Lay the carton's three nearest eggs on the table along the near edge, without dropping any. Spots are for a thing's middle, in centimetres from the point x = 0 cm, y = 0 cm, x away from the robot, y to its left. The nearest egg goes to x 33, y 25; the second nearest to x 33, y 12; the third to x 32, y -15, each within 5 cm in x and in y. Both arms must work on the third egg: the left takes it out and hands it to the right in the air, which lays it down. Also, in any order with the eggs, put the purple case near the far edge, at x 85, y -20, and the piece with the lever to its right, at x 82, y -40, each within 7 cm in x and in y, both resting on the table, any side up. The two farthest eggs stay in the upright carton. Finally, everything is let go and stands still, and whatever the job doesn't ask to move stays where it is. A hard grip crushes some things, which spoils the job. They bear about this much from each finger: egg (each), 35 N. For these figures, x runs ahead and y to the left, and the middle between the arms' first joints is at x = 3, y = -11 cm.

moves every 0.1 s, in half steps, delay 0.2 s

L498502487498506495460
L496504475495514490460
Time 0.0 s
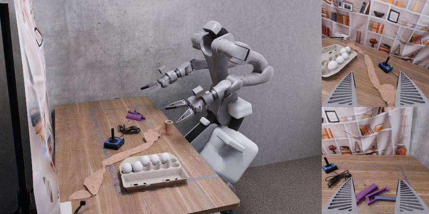C520 R467659768414537467465504594119e626614806 L509658651412536470458467585119e658616717

L486500457492528482462e475594380
L479500441489536477487e454614315
L471496428484546473494
L467496420482548472500
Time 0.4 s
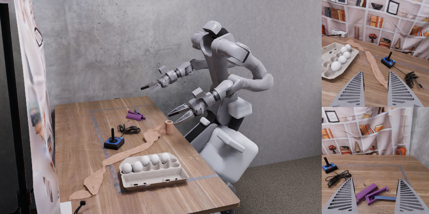C520 R467659768414537467465504594119e626614806 L511661643413545479465474590065e655625703

L470496413481548470500
L477500409480548467500e462370257
L483502405481548465500e463316289
L486508404481550465500e441294328
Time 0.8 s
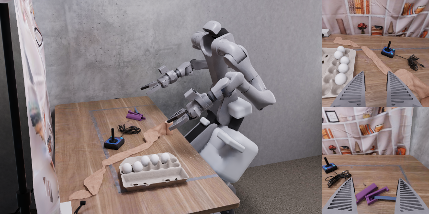C520 R467659768414537467465504594119e626614806 L506662628421561501492488599061e643628657

L486514402479550463500e410302366
L488522402479550463500
L488546415483540470500
L487564419486528480500
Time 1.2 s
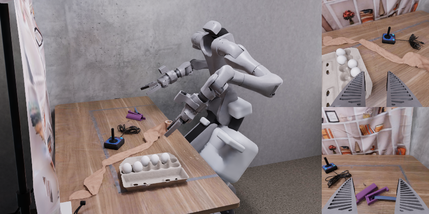C520 R467659768414537467465504594119e626614806 L504664610440579516523497597061e631595626

L489554443493516491500
L486532463496506499500
L490514486e487508495
L496500494e499514497
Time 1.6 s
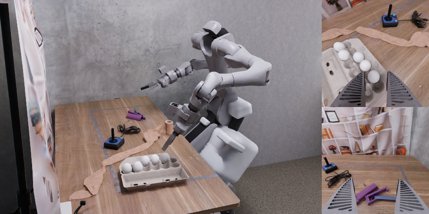C520 R467659768414537467465504594119e626614806 L503677596454586520539499592061e614580618

L490488498
L497496501
hold
hold
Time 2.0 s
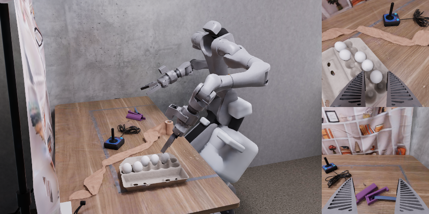C520 R467659768414537467465504594119e626614806 L502677596454586520539500592061e612580618

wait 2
L502520501500502500491
L503542503498502499491
L499546502500500500495
L497540503e499536497
L495532496e503544499
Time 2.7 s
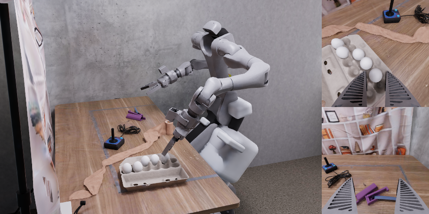C520 R467659768414537467465504594119e626614806 L503683596455587520539500592052e612582618

L485518501
L489508500
L496502499
hold
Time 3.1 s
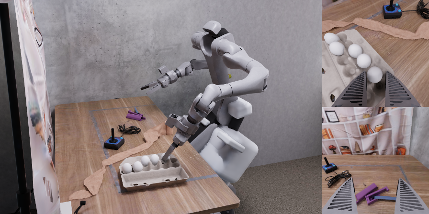C520 R467659768414537467465504594119e626614806 L503690596454587520539499592052e611587618

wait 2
L501502498498500499495
L499502497498500499495
L500500500500500500494
L500500500500500500494
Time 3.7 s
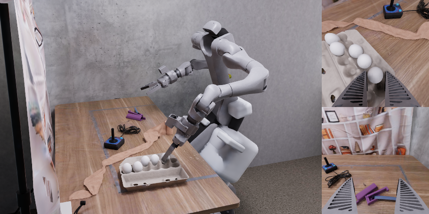C520 R467659768414537467465504594119e626614806 L502690596454587520539500592048e611587618

L500500500500500500494
L500500500500500500494
L502500501500500500494
L502500501500500500495
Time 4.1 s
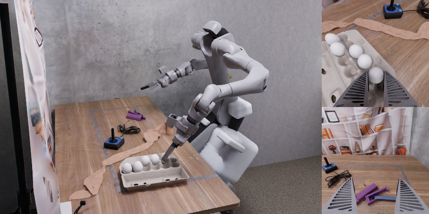C520 R467659768414537467465504594119e626614806 L502690596454587519539500592041e611587618

L500502500500500500495
L499482502500500500507
L500462500
L503430503
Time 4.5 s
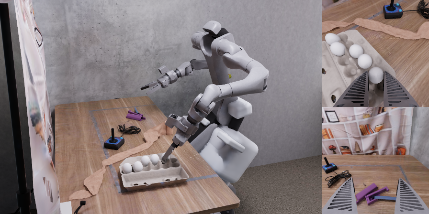C520 R467659768414537467465504594119e626614806 L502689596454587519539500592041e612587618

L509406505502502501500e523498506
L526414528509502512500e563536519
L536426549514502526500
L568482578521502535500
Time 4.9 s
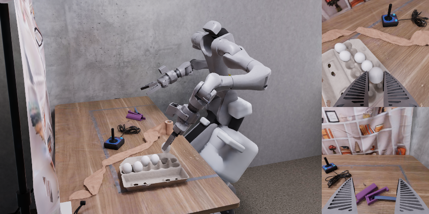C520 R467659768414537467465504594119e626614806 L502672597452585520541501591041e617587620

L579514592525504543500
L586528599528504546500e626578609
L583524596527504548500e604552607
L585540590525504547500
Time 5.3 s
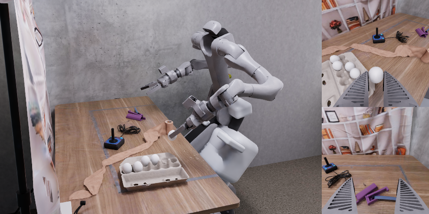C520 R467659768414537467465504594119e626614806 L513666611432566533543500590041e638605633

L581554587525504547500
L556576558519500536500e501556549
L532592530512498526500e473546509
L517580506504498512500
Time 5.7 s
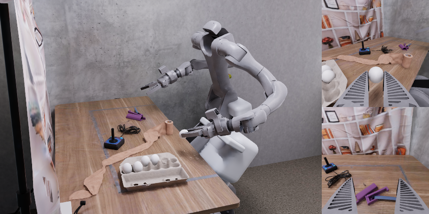C520 R467659768414537467465504594119e626614806 L528675630418534545548499588041e650617651

L502558494
L496542494e477504477
L497534497e479492469
L501516492
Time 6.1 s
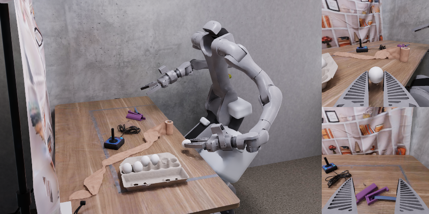C520 R467659768414537467465504594119e626614806 L531690633415526546547499588041e645624651

L501504492
L498496495
L499496497
hold
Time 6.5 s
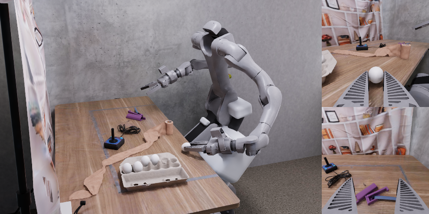C520 R467659768414537467465504594119e626614806 L531694633415526546547499588041e643623648

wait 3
L501504498
L501510498
L500512500e491486478
L499512502e489480473
L505514498
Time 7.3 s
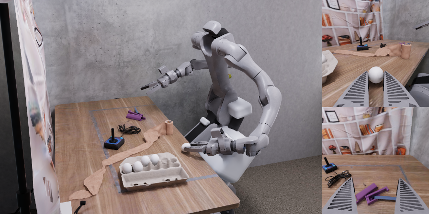C520 R467659768414537467465504594119e626614806 L531694633414525545547500588041e642623647

L504516499
L500500500500500500500
hold
hold
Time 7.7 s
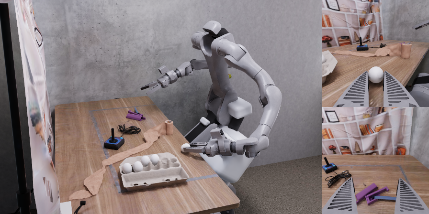C520 R467659768414537467465504594119e626614806 L530695633414525545547501588041e641622644

hold
hold
hold
hold
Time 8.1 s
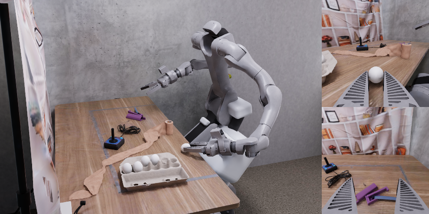C520 R467659768414537467465504594119e626614806 L530695633414525545547500588041e641622644

L500502500500500500522
L500502500500500500522
L500502500500500500514
hold
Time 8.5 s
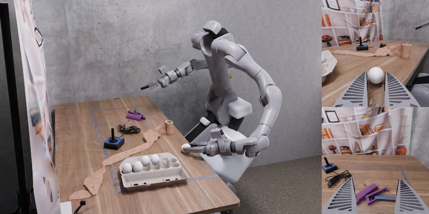C520 R467659768414537467465504594119e626614806 L530695633414525545547500588054e641622644

hold
hold
hold
L503482499
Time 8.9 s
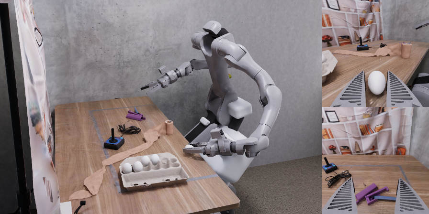C520 R467659768414537467465504594119e626614806 L530695632414525545547500588060e641621644

L505464498
L508428490
L510406489499500496500e542396473
L487412472494496481500e535360457
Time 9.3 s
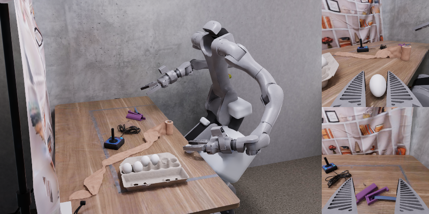C520 R467659768414537467465504594119e626614806 L531689632414524545547501588060e643617643

L467434463489494466500
L440462455487490455500
L423488447487488448500
L414496444485488446500
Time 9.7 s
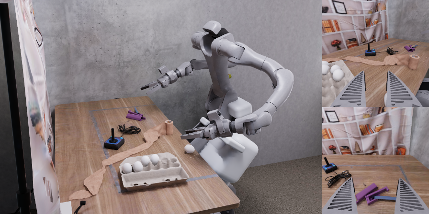C520 R467659768414537467465504594119e626614806 L522670619416542535539502592060e647592635

L409494440484488445500
L407500439483488447500
L404502436482488449500
L412524438486490461500
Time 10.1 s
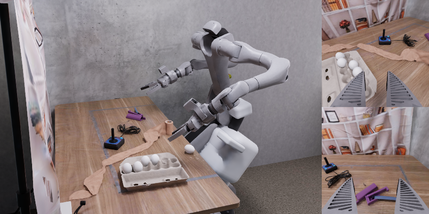C520 R467659768414537467465504594119e626614806 L507668606432570522530500595060e635578626

L418544449489494473500
L428530446490494488500e408548473
L418510439489496496500e418544475
L427496444490496498500e433530478
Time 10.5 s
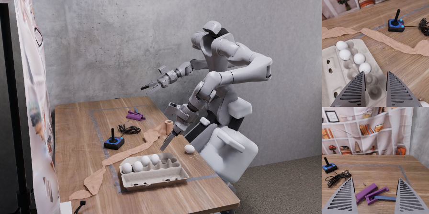C520 R467659768414537467465504594119e626614806 L499677600450585515526497597060e613575619

L434482453491496501500e447518483
L443468464492498504500e462508488
L452458474495498507500e479500493
L469464487497500508500
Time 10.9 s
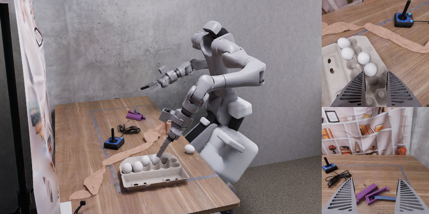C520 R467659768414537467465504594119e626614806 L495683595454588512524499597060e606579617

L492490497
hold
hold
hold
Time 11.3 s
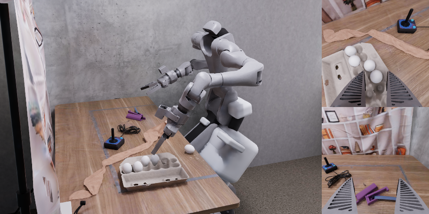C520 R467659768414537467465504594119e626614806 L490678592451586511524502597060e604580616

L500520500500498500492
L502540501500498500492
L502548501500498500495
L498542499e503560499
L497536501e502564501
L494532511
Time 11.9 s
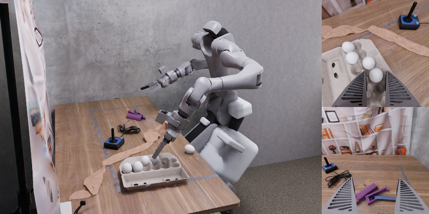C520 R467659768414537467465504594119e626614806 L490685591451587509523503597052e604584616

L497518508
L497504501
hold
hold
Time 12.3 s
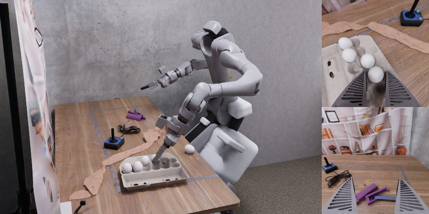C520 R467659768414537467465504594119e626614806 L490690592451587510523502597052e604591616

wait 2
L500500500500500500495
L500502500500500500495
L500502500500500500494
L500500500500500500494
L500500500500500500494
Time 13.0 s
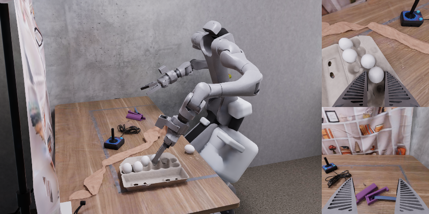C520 R467659768414537467465504594119e626614806 L490690592451587510523502597046e604591616

L500500500500500500494
L500500500500500500494
L500500500500500500495
L500500500500500500495
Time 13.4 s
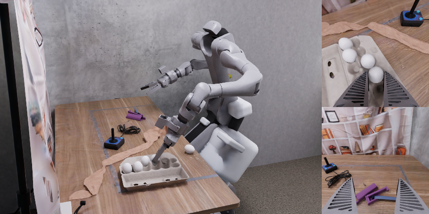C520 R467659768414537467465504594119e626614806 L490690592451587510523502597041e604591616

L500478500500500500507
L500456500
L504416508
L508390513502502501500e522484504
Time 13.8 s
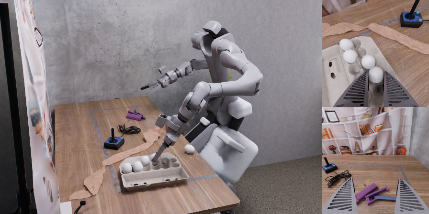C520 R467659768414537467465504594119e626614806 L489685592450586510523502597041e606590616

L527410550504504512500e570536519
L540440589511502523500
L574508631516504527500e643616569
L586546646518504528500
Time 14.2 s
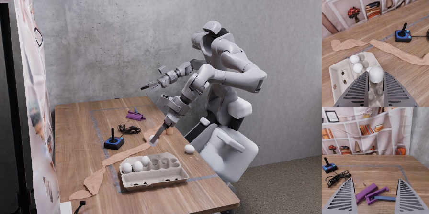C520 R467659768414537467465504594119e626614806 L489663596442581510524505597041e613591619

L578546649518504532500
L570530642516504538500
L569522640516502540500
L568516635516502540500
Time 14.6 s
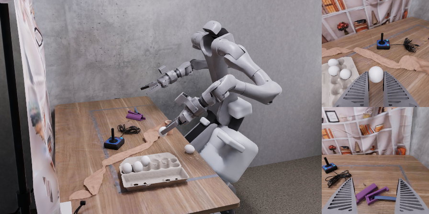C520 R467659768414537467465504594119e626614806 L501666623426565520527502596041e640612638

L567524633516502538500
L565530626516502538500
L555566596513500530500
L542598566507500522500
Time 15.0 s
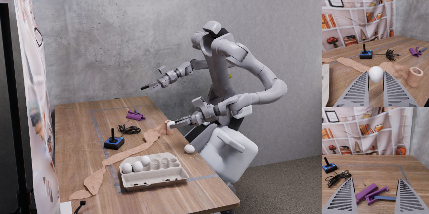C520 R467659768414537467465504594119e626614806 L513670650412539528531500595040e658620669

L523592532505500510500
L506572506
L498552499
L498540499
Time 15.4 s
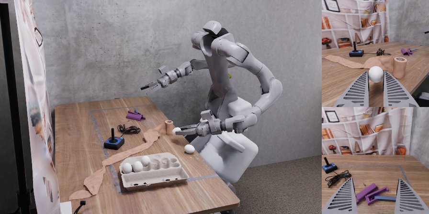C520 R467659768414537467465504594119e626614806 L520689662409527530531499595040e658626682

L498520499
L498504499
L499498502
hold
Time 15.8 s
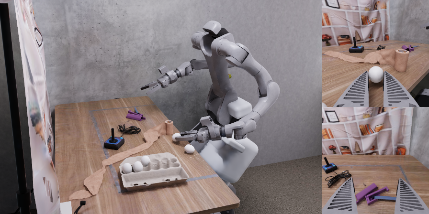C520 R467659768414537467465504594119e626614806 L520694662408526530531499595040e655629682

hold
L499504502
L499508502
L500512500
L500512500
L500512500
L500514500
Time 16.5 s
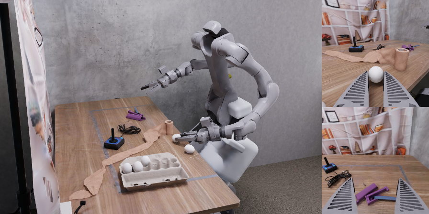C520 R467659768414537467465504594119e626614806 L520695662408526530531499595040e654630682

L500500500
L500500500500500500500
hold
hold
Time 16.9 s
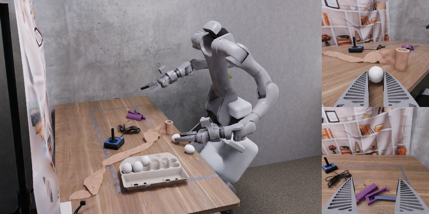C520 R467659768414537467465504594119e626614806 L519695662408526531532500595040e654630681

hold
hold
L500502500500500500522
L500502500500500500522
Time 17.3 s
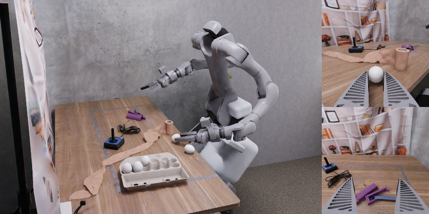C520 R467659768414537467465504594119e626614806 L519695662408525530531500595040e654630681

L500500500500500500514
hold
hold
hold
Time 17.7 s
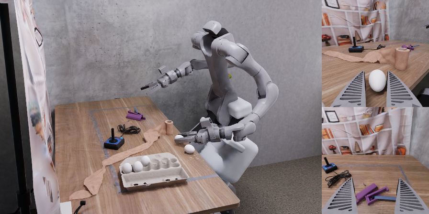C520 R467659768414537467465504594119e626614806 L519696662408525530531500595060e654630681

hold
L504478499
L508456496
L510420484499500497500
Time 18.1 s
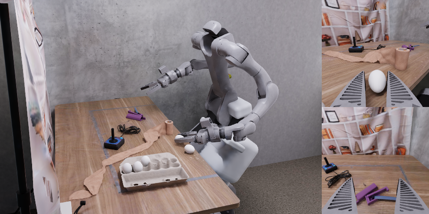C520 R467659768414537467465504594119e626614806 L519695662408525531532500595060e654629681

L510396478498500493500
L485412448496498482500
L461440420493498472500
L438464399489500466500e469480368
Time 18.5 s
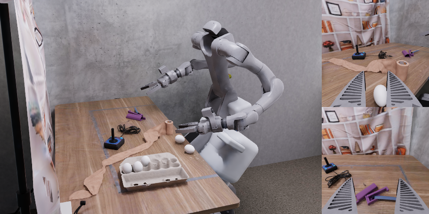C520 R467659768414537467465504594119e626614806 L520678657409528529531501595060e659622679

L425476390486500463500e436486341
L419480384484500460500
L416476380484500462500
L416474374484500462500
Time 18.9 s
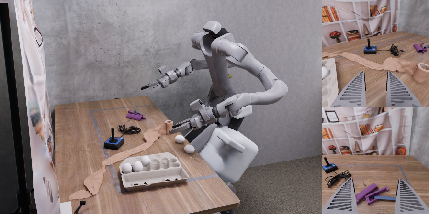C520 R467659768414537467465504594119e626614806 L509672637418552525529499596060e652617655

L414472371484500462500
L415468365483498464500
L415464359481498465500
L422484363482496474500
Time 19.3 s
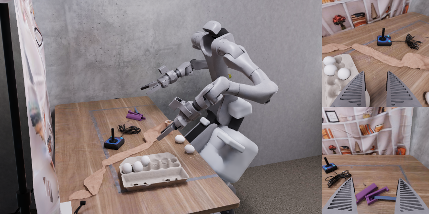C520 R467659768414537467465504594119e626614806 L494672615436574520529499596060e627605627

L424496358481494482500
L434500389486496493500e402502482
L442500418492496499500e429526489
L451480470499498508500
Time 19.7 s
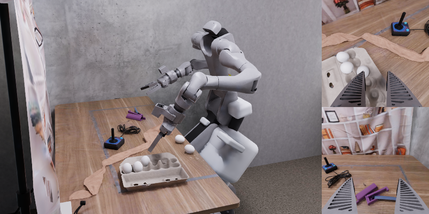C520 R467659768414537467465504594119e626614806 L485679595453587514529500596060e601589615

L481490495
hold
hold
hold
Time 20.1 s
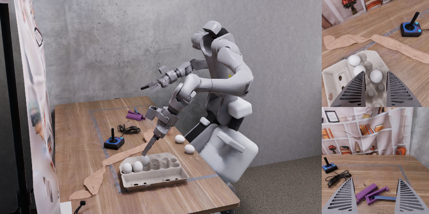C520 R467659768414537467465504594119e626614806 L479678589451587511528503596060e594592614

hold
R500500500500500500460 L501520498500498500492
R500500500500500500460 L501540498500498500492
R500500500500500500464 L501548503500498500495
R500500500500500500489 L501546503
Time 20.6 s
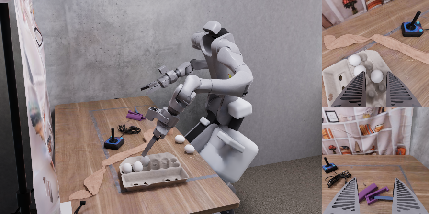C520 R467659768414537467465504594075e626614806 L478681588451587511527503596052e594593614

R500500500500500500495 L501540503
L502536501
Re498500512 L502522501e497520503
Re498500512 L502510501e499516504
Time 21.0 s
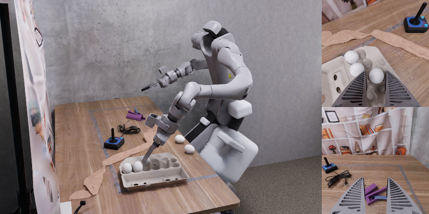C520 R467659768414537467465504594063e626614806 L478688588451586510526503596052e593596615

L501504504
L504504501
L504502499
hold
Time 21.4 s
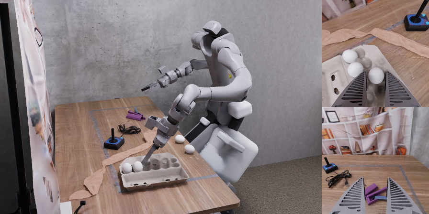C520 R467659768414537466465504594063e626614807 L478690589451586510527504596052e593599615

hold
hold
hold
L500500500500500500495
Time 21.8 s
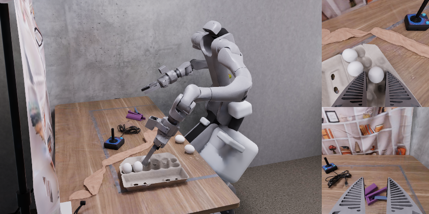C520 R467659768414537466465504594063e626614807 L479690588451587510526503596052e593599615

L500500500500500500495
L500500500500500500494
L500500500500500500494
L500500500500500500494
L500500500500500500494
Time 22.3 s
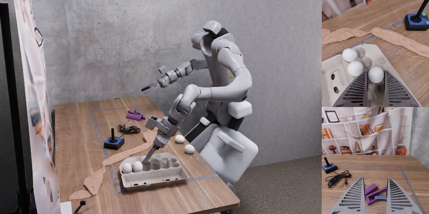C520 R467659768414537467465504594063e626614807 L479690588451587510526503596044e593599615

L500500500500500500494
L500500500500500500495
L500500500500500500495
R502500488501494503500 L500478500500500500507
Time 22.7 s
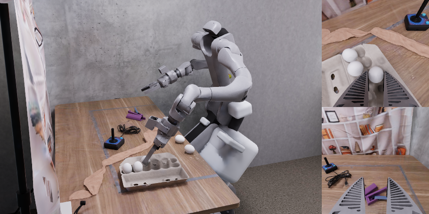C520 R467659768414537467465504594063e626614808 L479690588451587510526503596041e593599615

R504498476500488506500 L500458500
R511496453502476511500 L497414501
R514496437503470514500 L497384503
R517496423504462518500 L497374531507500505500
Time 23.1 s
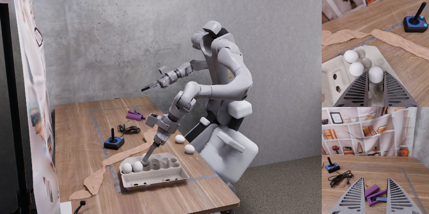C520 R468659765414535462460502592063e625615810 L479685589451587511526503596041e594596615

R518492415503458522500 L499380563514498509500
R517492412505456523500 L506428602522498510500
R517492411505456523500 L513474628526498509500
R517490411505456523500 L519508647531498509500
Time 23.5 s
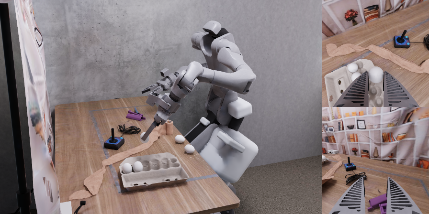C520 R472658750423526441438494578063e620619819 L478660598446583516525498597041e598591615

R517490412505456523500 L519520654533498510500
R515490412504456525500 L517520655534498512500
R515490412504456525500 L514512656533498514500
R518490409504456525500 L512506655533498514500e542586549
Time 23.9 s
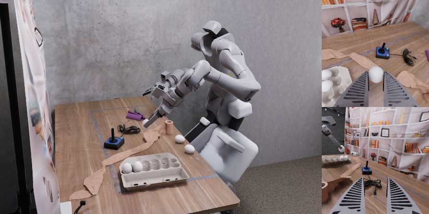C520 R476657731444516419418480553063e605630827 L480656628437571531524480595041e608607620

R520488409504456525500 L512504651533498514500
R519490411504456525500 L510502644531498513500
R517490411505456523500 L508498649533498514500e537584579
R513490422503460522500 L508496639531498513500
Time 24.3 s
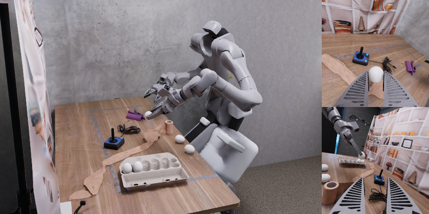C520 R480656716465512407410468530063e588640830 L481656654431558543526464590041e615623630

R510488431501466520500 L507494628529496515500
R508490450501476515500 L505494598522498510500
R505490463500482511500 L503494569516498508500e539498522
R505496481502490505500 L499494533509498505500e529482498
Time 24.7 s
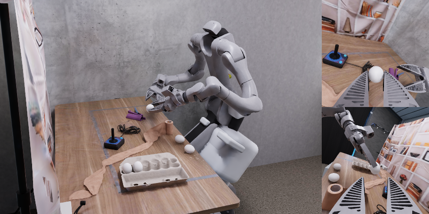C520 R483655702488510401410456507063e569647829 L483656679426543551528450582041e622636644

R501496492 L503502510
R504500495
R504500495
R505500498 L499496502
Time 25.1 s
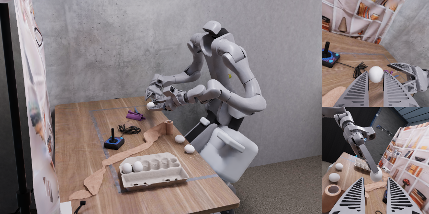C520 R483654699493511401412453501063e563649828 L483655685424538553528447580041e626636647

R505500498 L499496502
R505502498
R503502497
hold
hold
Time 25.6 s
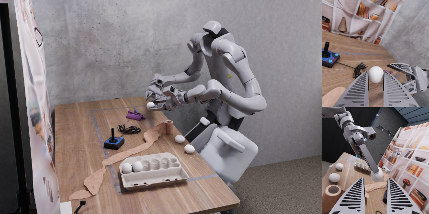C520 R484654699493511401412453501063e563649827 L483655685424538553529446579041e626636647

hold
R495500479
R491498459
R485496452
R483496452
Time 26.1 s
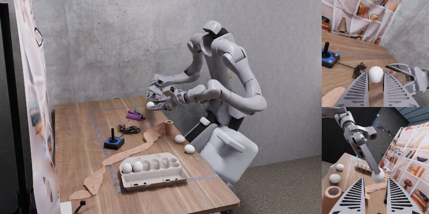C520 R484654696494511401411454500063e562650826 L483655685424538553529446579041e626636647

R486500457
R488500464
R490498481
R491498495
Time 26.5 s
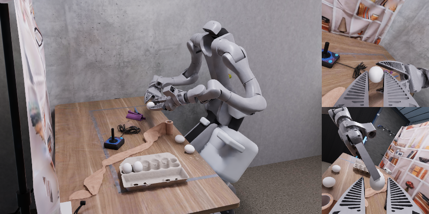C520 R483654687494511401412453500063e558652821 L483655685424538553529446579041e626636647

R494500500
R496500501
R496500501
R496500501
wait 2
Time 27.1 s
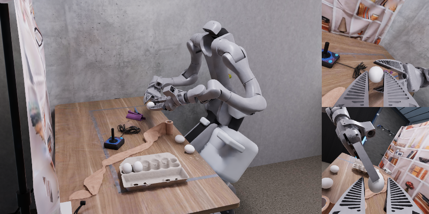C520 R482654685494511401412453500063e557653819 L483655685424538553529446579041e626636647

R500500500500500500495
R500500500500500500495
R500500500500500500494
R500500500500500500494
R500500500500500500494
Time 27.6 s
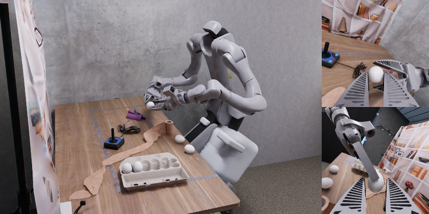C520 R482654685493511401412453501058e557653819 L483655685424538553529446579041e626636647

R500500500500500500494
R500500500500500500494
R500500500500500500494
R500500500500500500494
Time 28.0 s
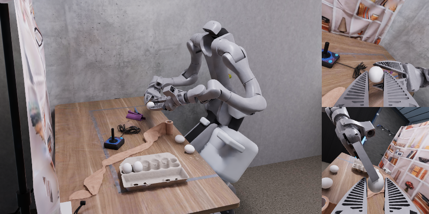C520 R482654685493511401412453501048e557653819 L483655685424538553529446579041e626636647

R500500500500500500494
R500500500500498500495
R500500500500498500495
R500500500500500500507
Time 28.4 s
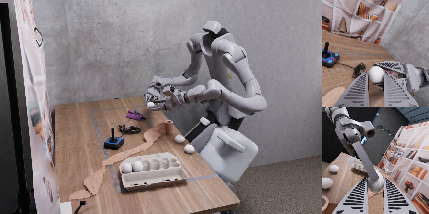C520 R482654685494511401412453501043e557653819 L483655685424538553529446579041e626636647

hold
hold
hold
hold
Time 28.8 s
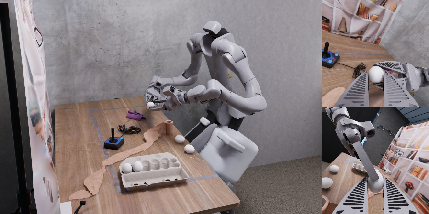C520 R482654685494511401412453500043e557653819 L483655685424538553529446579041e626636647

L500500500500502500518
L500500500500502500518
L498502499500500500512
hold
hold
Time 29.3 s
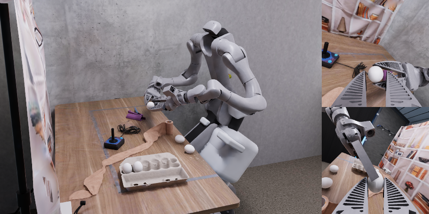C520 R482654685494511401412453501043e557653819 L483655686424538553529446579056e626635646

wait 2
L512492491
L523486483
R503498522 L544476473e547450481
R504496542 L561472467e561432477
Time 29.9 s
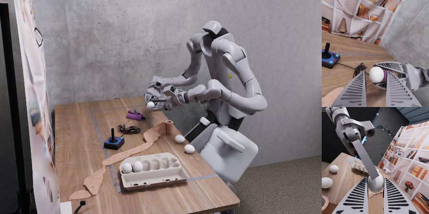C520 R482654685494511401412453501043e557653820 L484653684424537553529447579057e628634646

R516502574511500493500 L570470459
R529512596522500487500 L576468459
R546536591536500477500 L573470462e564428500
R558552576547500470500 L567474467e560422498
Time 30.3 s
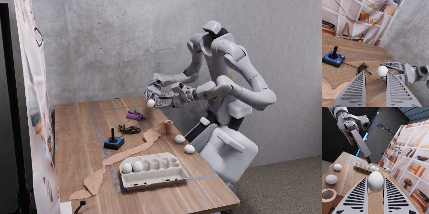C520 R483654696493516401411455499043e559650826 L495646675423537552529447580057e638624644

R562554569552502468500 L551486476
R560550570554502468500 L537492486
R557560572553500470500 L518496492e518466496
R549566571553500472500 L508502496e512466491
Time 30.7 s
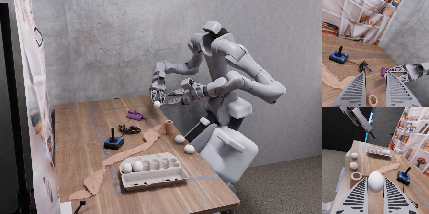C520 R493663711498547412404476489043e558642839 L506640669424537553530447579057e648613645

R536590553539502480500
R521608537528502487500
R507598522513502492500
R494574511 Le505482493
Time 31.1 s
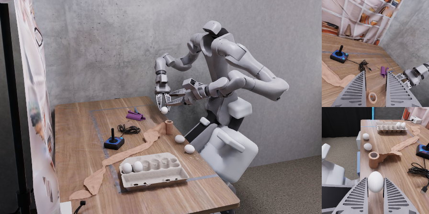C520 R503679723509571430401498486043e547637844 L507640668424537553529446579057e650609644

R497554501 Le505480493
R500542500
R497522501
R500508500
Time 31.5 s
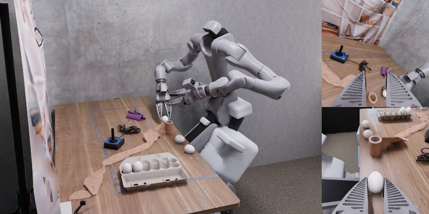C520 R503694725510574433401500486043e549637845 L507640668424538553529446579057e651607644

hold
hold
hold
hold
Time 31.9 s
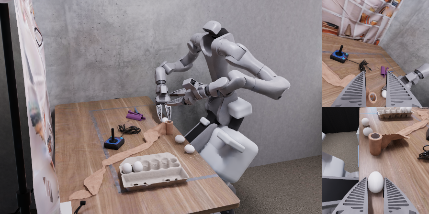C520 R504696725510574433401500486043e550637845 L507640668424538553529446579057e651607644

hold
R498504499
R500510500
R500512500
R500512500
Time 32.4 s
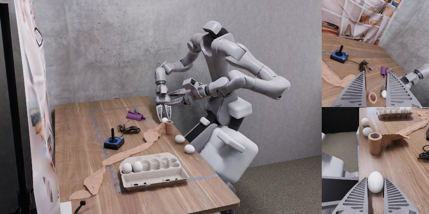C520 R503696725509574433401500486043e550637845 L507640668424538553529446579057e651606644

R500500500
R500500500500500500500
R500500500
hold
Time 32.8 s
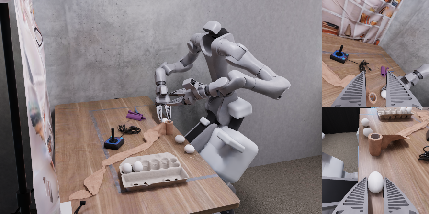C520 R503696724509573432401500486043e550637845 L507640668424538553529446579057e651606644

hold
hold
R500500500500500500519
R500500500500500500519
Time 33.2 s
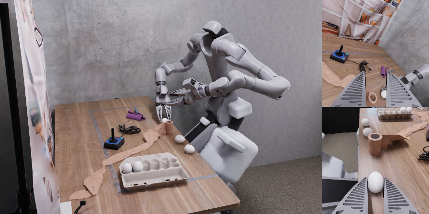C520 R503696724509573432401500486043e550637845 L507640668424538553529446579057e651606644

R500500500500500500513
hold
hold
hold
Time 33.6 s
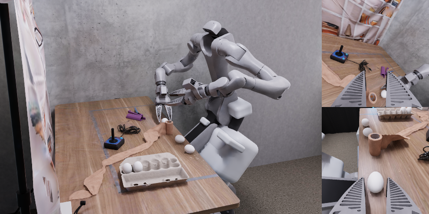C520 R503696724509573432401499486061e550637845 L507640668424538553529446579057e651606644

hold
R501480504
R500460506
R498424510502498501500
R497402514504496501500
R479412516514490509500
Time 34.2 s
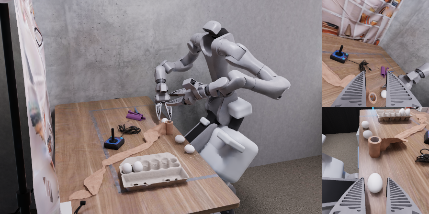C520 R503691725509573432401500486061e548636845 L507640668424538553529446579057e651606644

R468432518524484517500
R450458522533476527500
R434474525540472531500
R416476527542472536500e324388458
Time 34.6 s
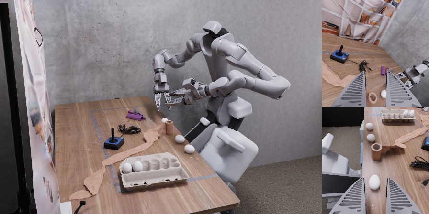C520 R502678728511581442403497477061e530631843 L507640668424538553529446579057e651606644

R403472527545470542500e331378439
R393468532548466545500e336364424
R385464535555462549500e340346406
R378462537558458553500e346322389
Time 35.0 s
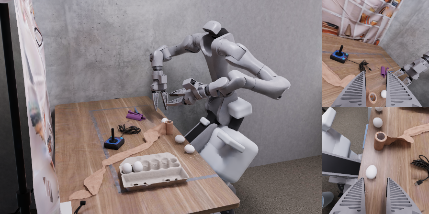C520 R496679732508594466410491457061e503616835 L507640668424538553529446579057e651606644

R373460541563456557500e357300372
R364458547566454560500e375286357
R358456551568454560500e398284346
R357456549566456560500e428300340
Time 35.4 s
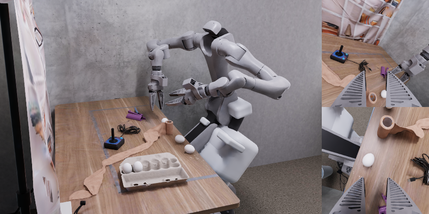C520 R489679735498599486421490439061e487601822 L507640668424538553529446579057e651606644

R369456534557458554500e461334343
R411482504535468538500
R456526499524478521500
R479544499515488512500
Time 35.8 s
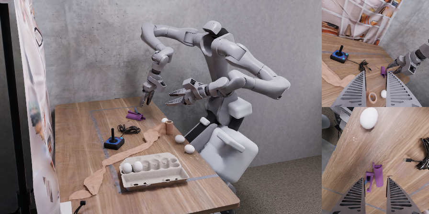C520 R468676745466592520443497418061e475573797 L507640668424538553529446579057e651606644

R491544495506494506500e501510456
R499528497e502502477
R500508500
hold
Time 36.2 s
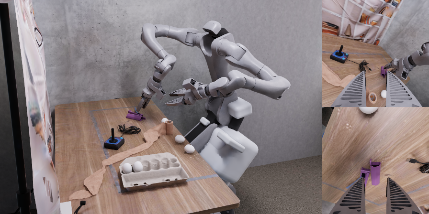C520 R464683744457587525450501414061e475572785 L507640668424538553529446579057e651606644

hold
hold
hold
hold
hold
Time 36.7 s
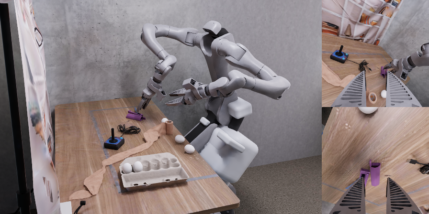C520 R464683744457587525450500414061e475572784 L507640668424538553529446579057e651606644

hold
R499516502500500500491
R499530502500498500491
R501546503498498499495
R500552500
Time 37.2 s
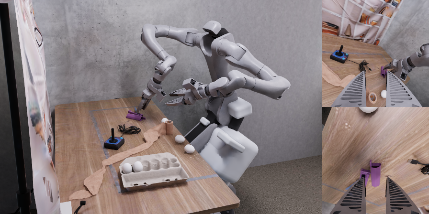C520 R464685745457587526450501414055e475573784 L507640668424538553529446579057e651606644

R499548502e503520486
R498538499e502512482
R496528494
R498528499
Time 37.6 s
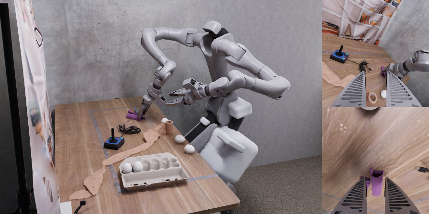C520 R464695746458587525450500413051e475579784 L507640668424538553529446579057e651606644

R502518501
R502506501
hold
hold
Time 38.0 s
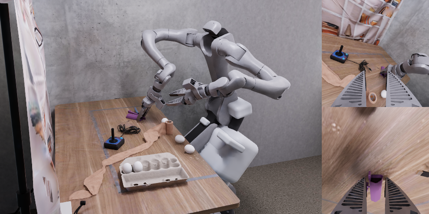C520 R463699745457587525450500413051e475581782 L507640668424538553529446579057e651606644

hold
R501500498500498500495
R500500500500498500495
R501500498500500500489
R501500498500500500489
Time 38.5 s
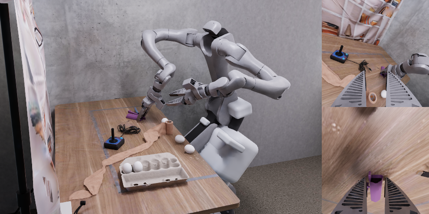C520 R463699746457587525450500413048e475581782 L507640668424538553529446579057e651606644

R501500498500500500489
R501500498500500500489
R501500498500500500495
R500500500500500500495
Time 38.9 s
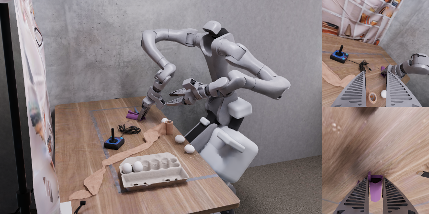C520 R463699745457587525451500413038e475581782 L507640668424538553529446579057e651606644

R500478500500500500495
R500458500500500500505
R494418494500498500500
R490390492
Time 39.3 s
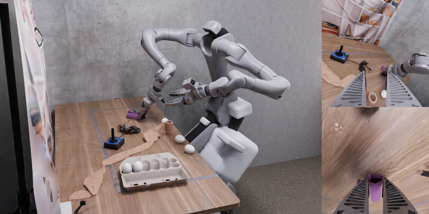C520 R463696746457587525451501413038e475578782 L507640668424538553529446579057e651606644

R453392470497484501500
R423410455497474501500
R394444441499464502500e517410530
R376472430499460502500e513438522
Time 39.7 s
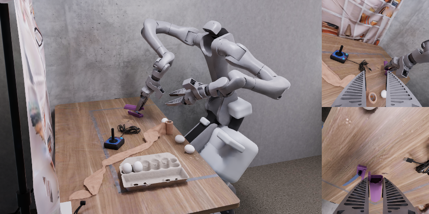C520 R459679742457587522457501410038e476563786 L507640668424538553529446579057e651606644

R374488425499456502500
R374492425499456502500
R377496428500458500500
R376496430500458500500
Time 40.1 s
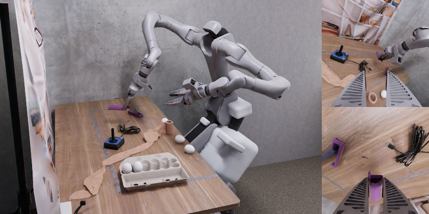C520 R436674728452587508485501401038e478552791 L507640668424538553529446579057e651606644

R379502433500456500500
R381506434500456500500e489550483
R384522437502458501500e487572466
R391538435503460499500
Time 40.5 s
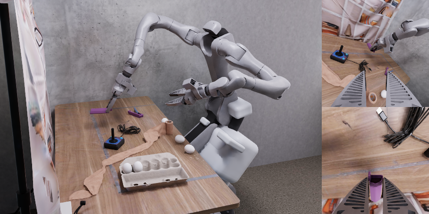C520 R411673713451587492515500401038e477556789 L507640668424538553529446579057e651606644

R416574449503470497500
R438600461501480498500
R471602479501490498500
R492590497
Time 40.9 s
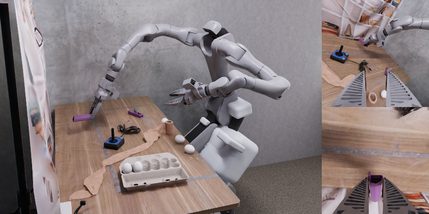C520 R389680701454586480538500408038e476572780 L507640668424538553529446579057e651606644

R502566501
R503554503
R505532504
R505516504
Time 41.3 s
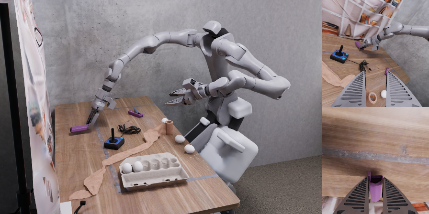C520 R386694699455587479541499409038e478587772 L507640668424538553529446579057e651606644

R501504504
R499504504
R499504504
R501504504
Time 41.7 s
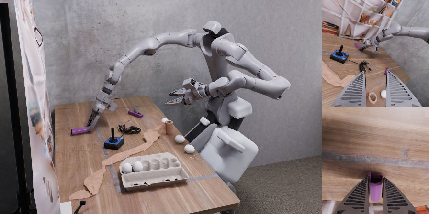C520 R387697699455587479541499409038e479590771 L507640668424538553529446579057e651606644

R501502504
hold
hold
hold
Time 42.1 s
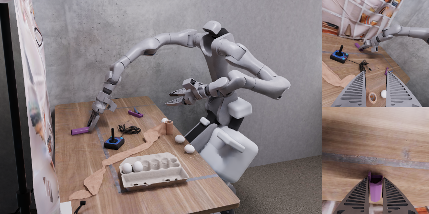C520 R387697699455587480541500409038e479590771 L507640668424538553529446579057e651606644

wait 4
R500504500
R500510500
R500514500
R503516497
R505516498
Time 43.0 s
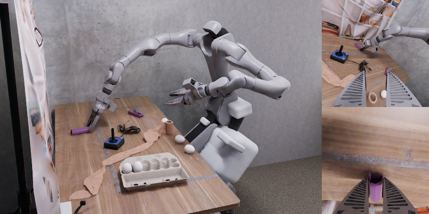C520 R386698699455587480541500409038e479591771 L507640668424538553529446579057e651606644

R500500500
R500500500500500500500
hold
R500500500
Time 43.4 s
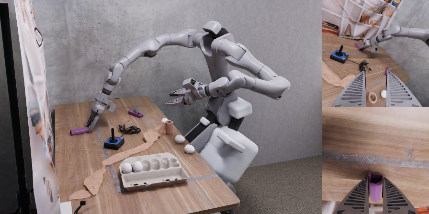C520 R386698699454587479541500409038e480592770 L507640668424538553529446579057e651606644

hold
hold
hold
hold
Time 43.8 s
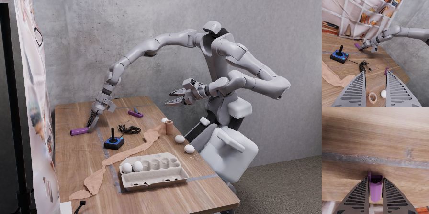C520 R386698699454586479541500409038e479592770 L507640668424538553529446579057e651606644

hold
R500500500500500500525
R500500500500500500525
R501500498500500500517
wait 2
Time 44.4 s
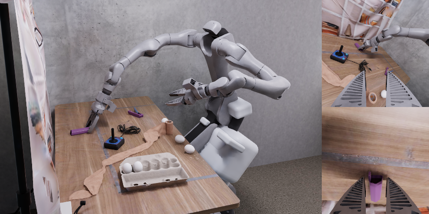C520 R386698699454586480541500409060e479592770 L507640668424538553529446579057e651606644

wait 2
R503480499
R504460501
R506416506497504501500
R514386509497506501500
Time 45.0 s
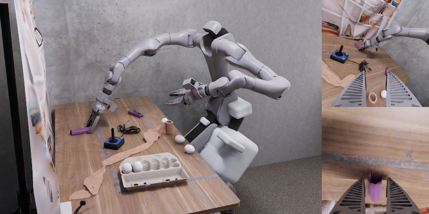C520 R387697700455587480541501409061e479589772 L507640668424538553529446579057e651606644

R542392532497520501500
R568416554498534499500
R593448572497544497500e498438589
R598466578496548499500e501466581
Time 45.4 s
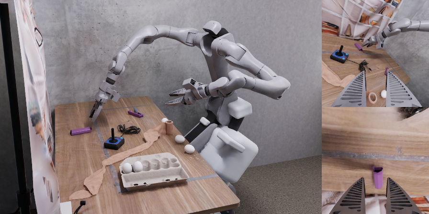C520 R394681705453587485532501405061e475571782 L507640668424538553529446579057e651606644

R605484587497552497500
R607486585497552497500
R607482581496550499500
R607484581496550499500
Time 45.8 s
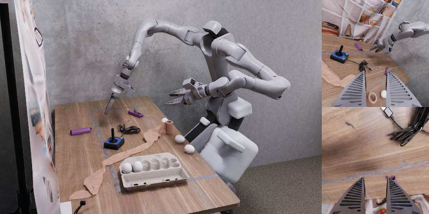C520 R414676722453588501498501400061e476563795 L507640668424538553529446579057e651606644

R607484581497550497500
R607486581499550497500
R607488581499550497500
R609490582499550497500e500490494
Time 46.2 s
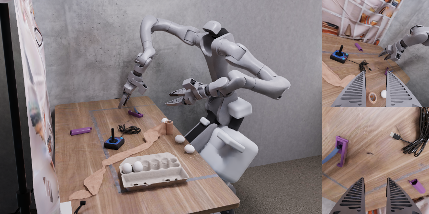C520 R436674740458589517463500407061e476561800 L507640668424538553529446579057e651606644

R595520572499542497500e497510486
R572538554499534502500
R546550531500520500500
R525552513499508497500
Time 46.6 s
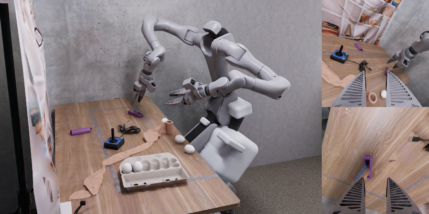C520 R456676756467590529435501424061e476562799 L507640668424538553529446579057e651606644

R508530501
R501510498e498502493
R495500496e499494491
R495498496
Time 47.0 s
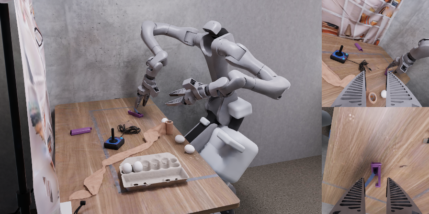C520 R461683759470590531430502428061e475569798 L507640668424538553529446579057e651606644

hold
hold
hold
R497514503499496502491
R494530504499494502491
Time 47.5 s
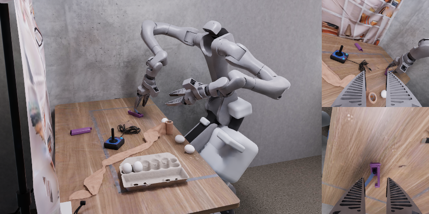C520 R461683759470590531430501428061e475569798 L507640668424538553529446579057e651606644

R501546504500494500495
R501554503500494500500
R501550503
R502542501
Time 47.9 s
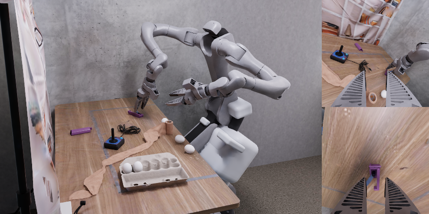C520 R460689759468590529433500426052e475572798 L507640668424538553529446579057e651606644

R503534499e500516489
R502530501e500512487
R502518501
R504508501
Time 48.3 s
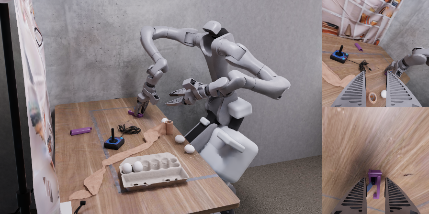C520 R459697760467590529434500425052e475577797 L507640668424538553529446579057e651606644

R506504500
R504504499
R504502501
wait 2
R502502501501500498495
R502500501501500498495
R500500500500500500489
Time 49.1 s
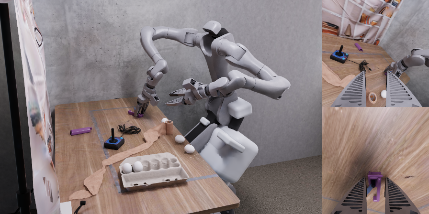C520 R460698760467590529434500425051e475578796 L507640668424538553529446579057e651606644

R499498502500500500489
R499498502500500500489
R497500501500500500489
R500500500500500500489
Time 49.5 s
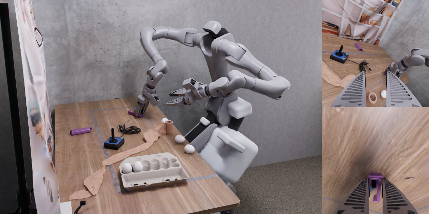C520 R460698760468590529434500425035e475577796 L507640668424538553529446579057e651606644

R501500498500500500489
R499500497500500500495
R498500499500500500495
R501480498500500500495
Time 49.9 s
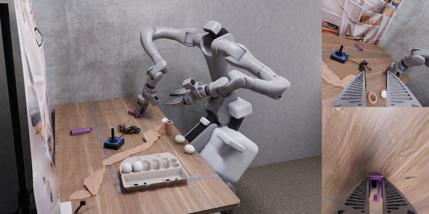C520 R460698760468590529434500425034e475577796 L507640668424538553529446579057e651606644

R501460498500500500505
R495420496
R488390491499496502500
R450392484497482501500
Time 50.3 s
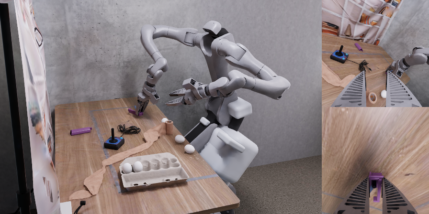C520 R460693761468590530434501425034e475572797 L507640668424538553529446579057e651606644

R420408480497470501500
R383440477497458503500e533404550
R362468470497448503500e530436547
R357482468497446503500
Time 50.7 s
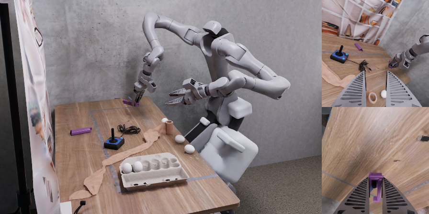C520 R450677759465590525446502416034e478554804 L507640668424538553529446579057e651606644

R360488471499446502500
R362494476500446500500
R364496477500446500500
R365498479500448500500e490538505
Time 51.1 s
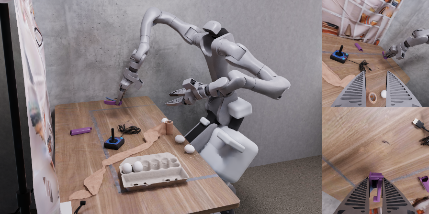C520 R423674753457590509482501402034e482547811 L507640668424538553529446579057e651606644

R368504482501448498500e479552488
R375524483499450497500
R378540484501452498500
R406574483503466497500
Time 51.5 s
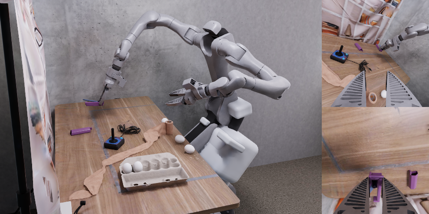C520 R394673748456590491520500402034e480554810 L507640668424538553529446579057e651606644

R434602483503478497500
R470602483501488498500
R493586489
R501562492
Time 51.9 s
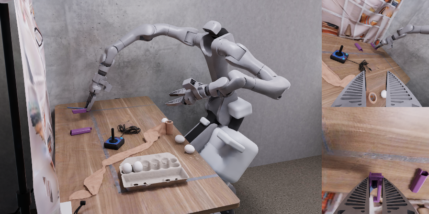C520 R375685746459590483540501408034e475572797 L507640668424538553529446579057e651606644

R501546492
R501524492
R501508492
R501500492
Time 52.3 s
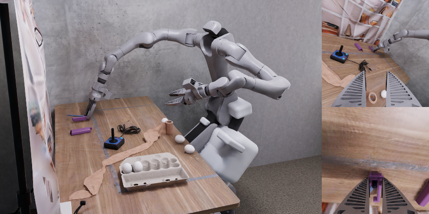C520 R375696746460590483541501409034e475582793 L507640668424538553529446579057e651606644

R501500492
R501500492e501510498
R498498493
R502506507
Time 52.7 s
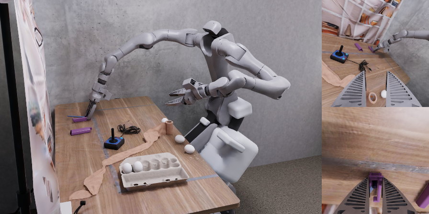C520 R375697744460590482541501409034e475583793 L507640668424538553529446579057e651606644

R501504504
hold
hold
hold
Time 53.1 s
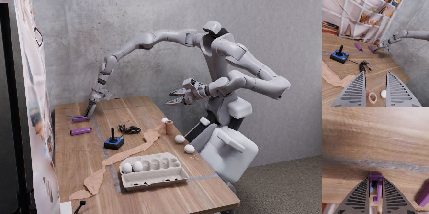C520 R375697745460590482541501409034e475584793 L507640668424538553529446579057e651606644

R499498496
hold
hold
hold
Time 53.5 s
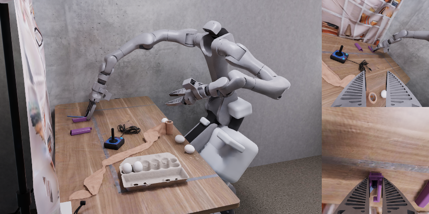C520 R375697744460590482542501409034e475584793 L507640668424537553529446579057e651606644

hold
R500504500
R500508500
R500512500
R501512496
R500500500
R500500500
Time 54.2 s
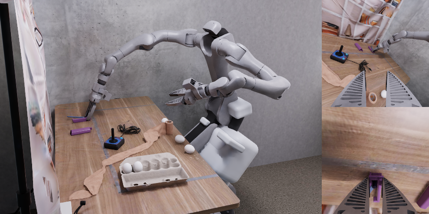C520 R375698745460590483541501409034e475585793 L507640668424538553529446579057e651606644

R500500500
hold
hold
hold
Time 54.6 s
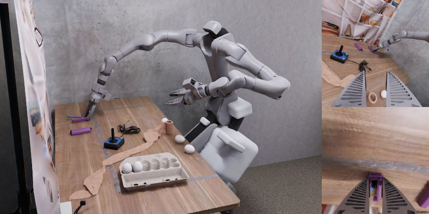C520 R374698745460590482541500409034e475586793 L507640668424538553529446579057e651606644

R503500499500500500529
R503500499500500500529
R497498501500502500519
R495496502
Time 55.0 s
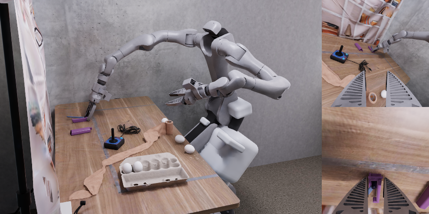C520 R375699745460590482542500409051e475586793 L507640668424538553529446579057e651606644

hold
R505504498
hold
R502480501
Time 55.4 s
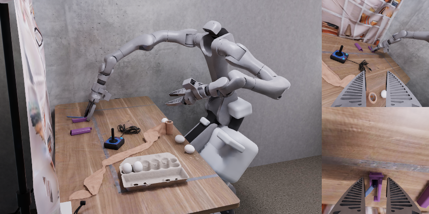C520 R374698745460590482541500409061e475585793 L507640668424538553529446579057e651606644

R502460501
R505418504
R512392509
R544386520
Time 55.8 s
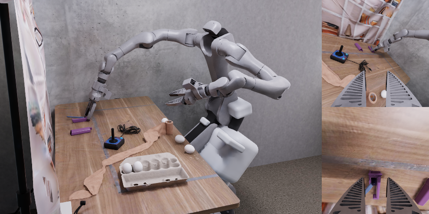C520 R376694745460590483541500409061e475580795 L507640668424538553529446579057e651606644

R573394533
R588416534
R588434532e548444609
R568456524e540474584
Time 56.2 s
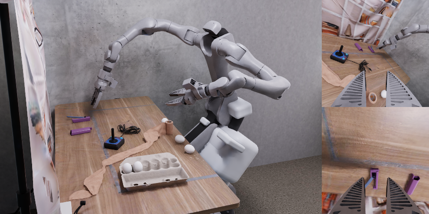C520 R388676750461591484541501409061e478561809 L507640668424538553529446579057e651606644

R542466513
R515480505
R501490504
R494496504
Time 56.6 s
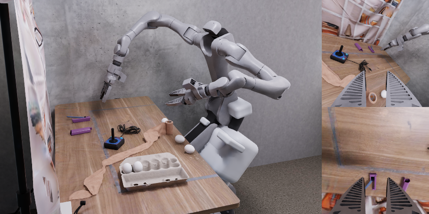C520 R401669754461590482541500409061e485555823 L507640668424538553529446579057e651606644

R494498504
R494498504
R494498504
R497498503
hold
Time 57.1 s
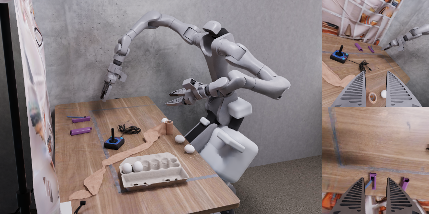C520 R401668754461590482541500409061e485554824 L507640668424538553529446579057e651606644

hold
hold
hold
hold
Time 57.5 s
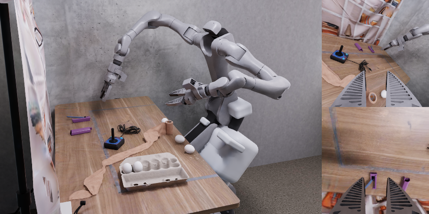C520 R400668754460590482541500409061e485554824 L507640668424538553529446579057e651606644

hold
hold
hold
hold
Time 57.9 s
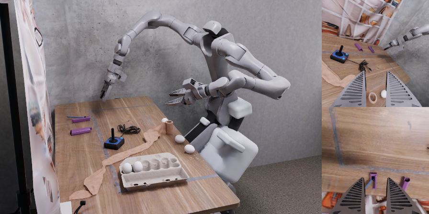C520 R400668754460590482541500409061e485554824 L507640668424538553529446579057e651606644

hold
hold
hold
hold
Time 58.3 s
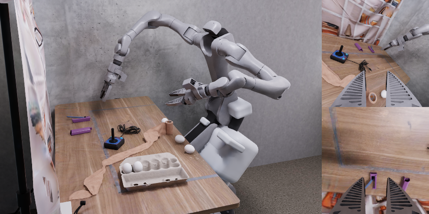C520 R400668754460590482541500409061e485554824 L507640668424538553529446579057e651606644

hold
hold
hold
hold
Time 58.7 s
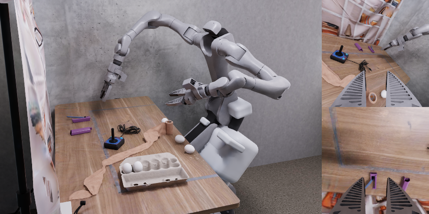C520 R400668754460590482541500409061e485554824 L507640668424538553529446579057e651606644

done
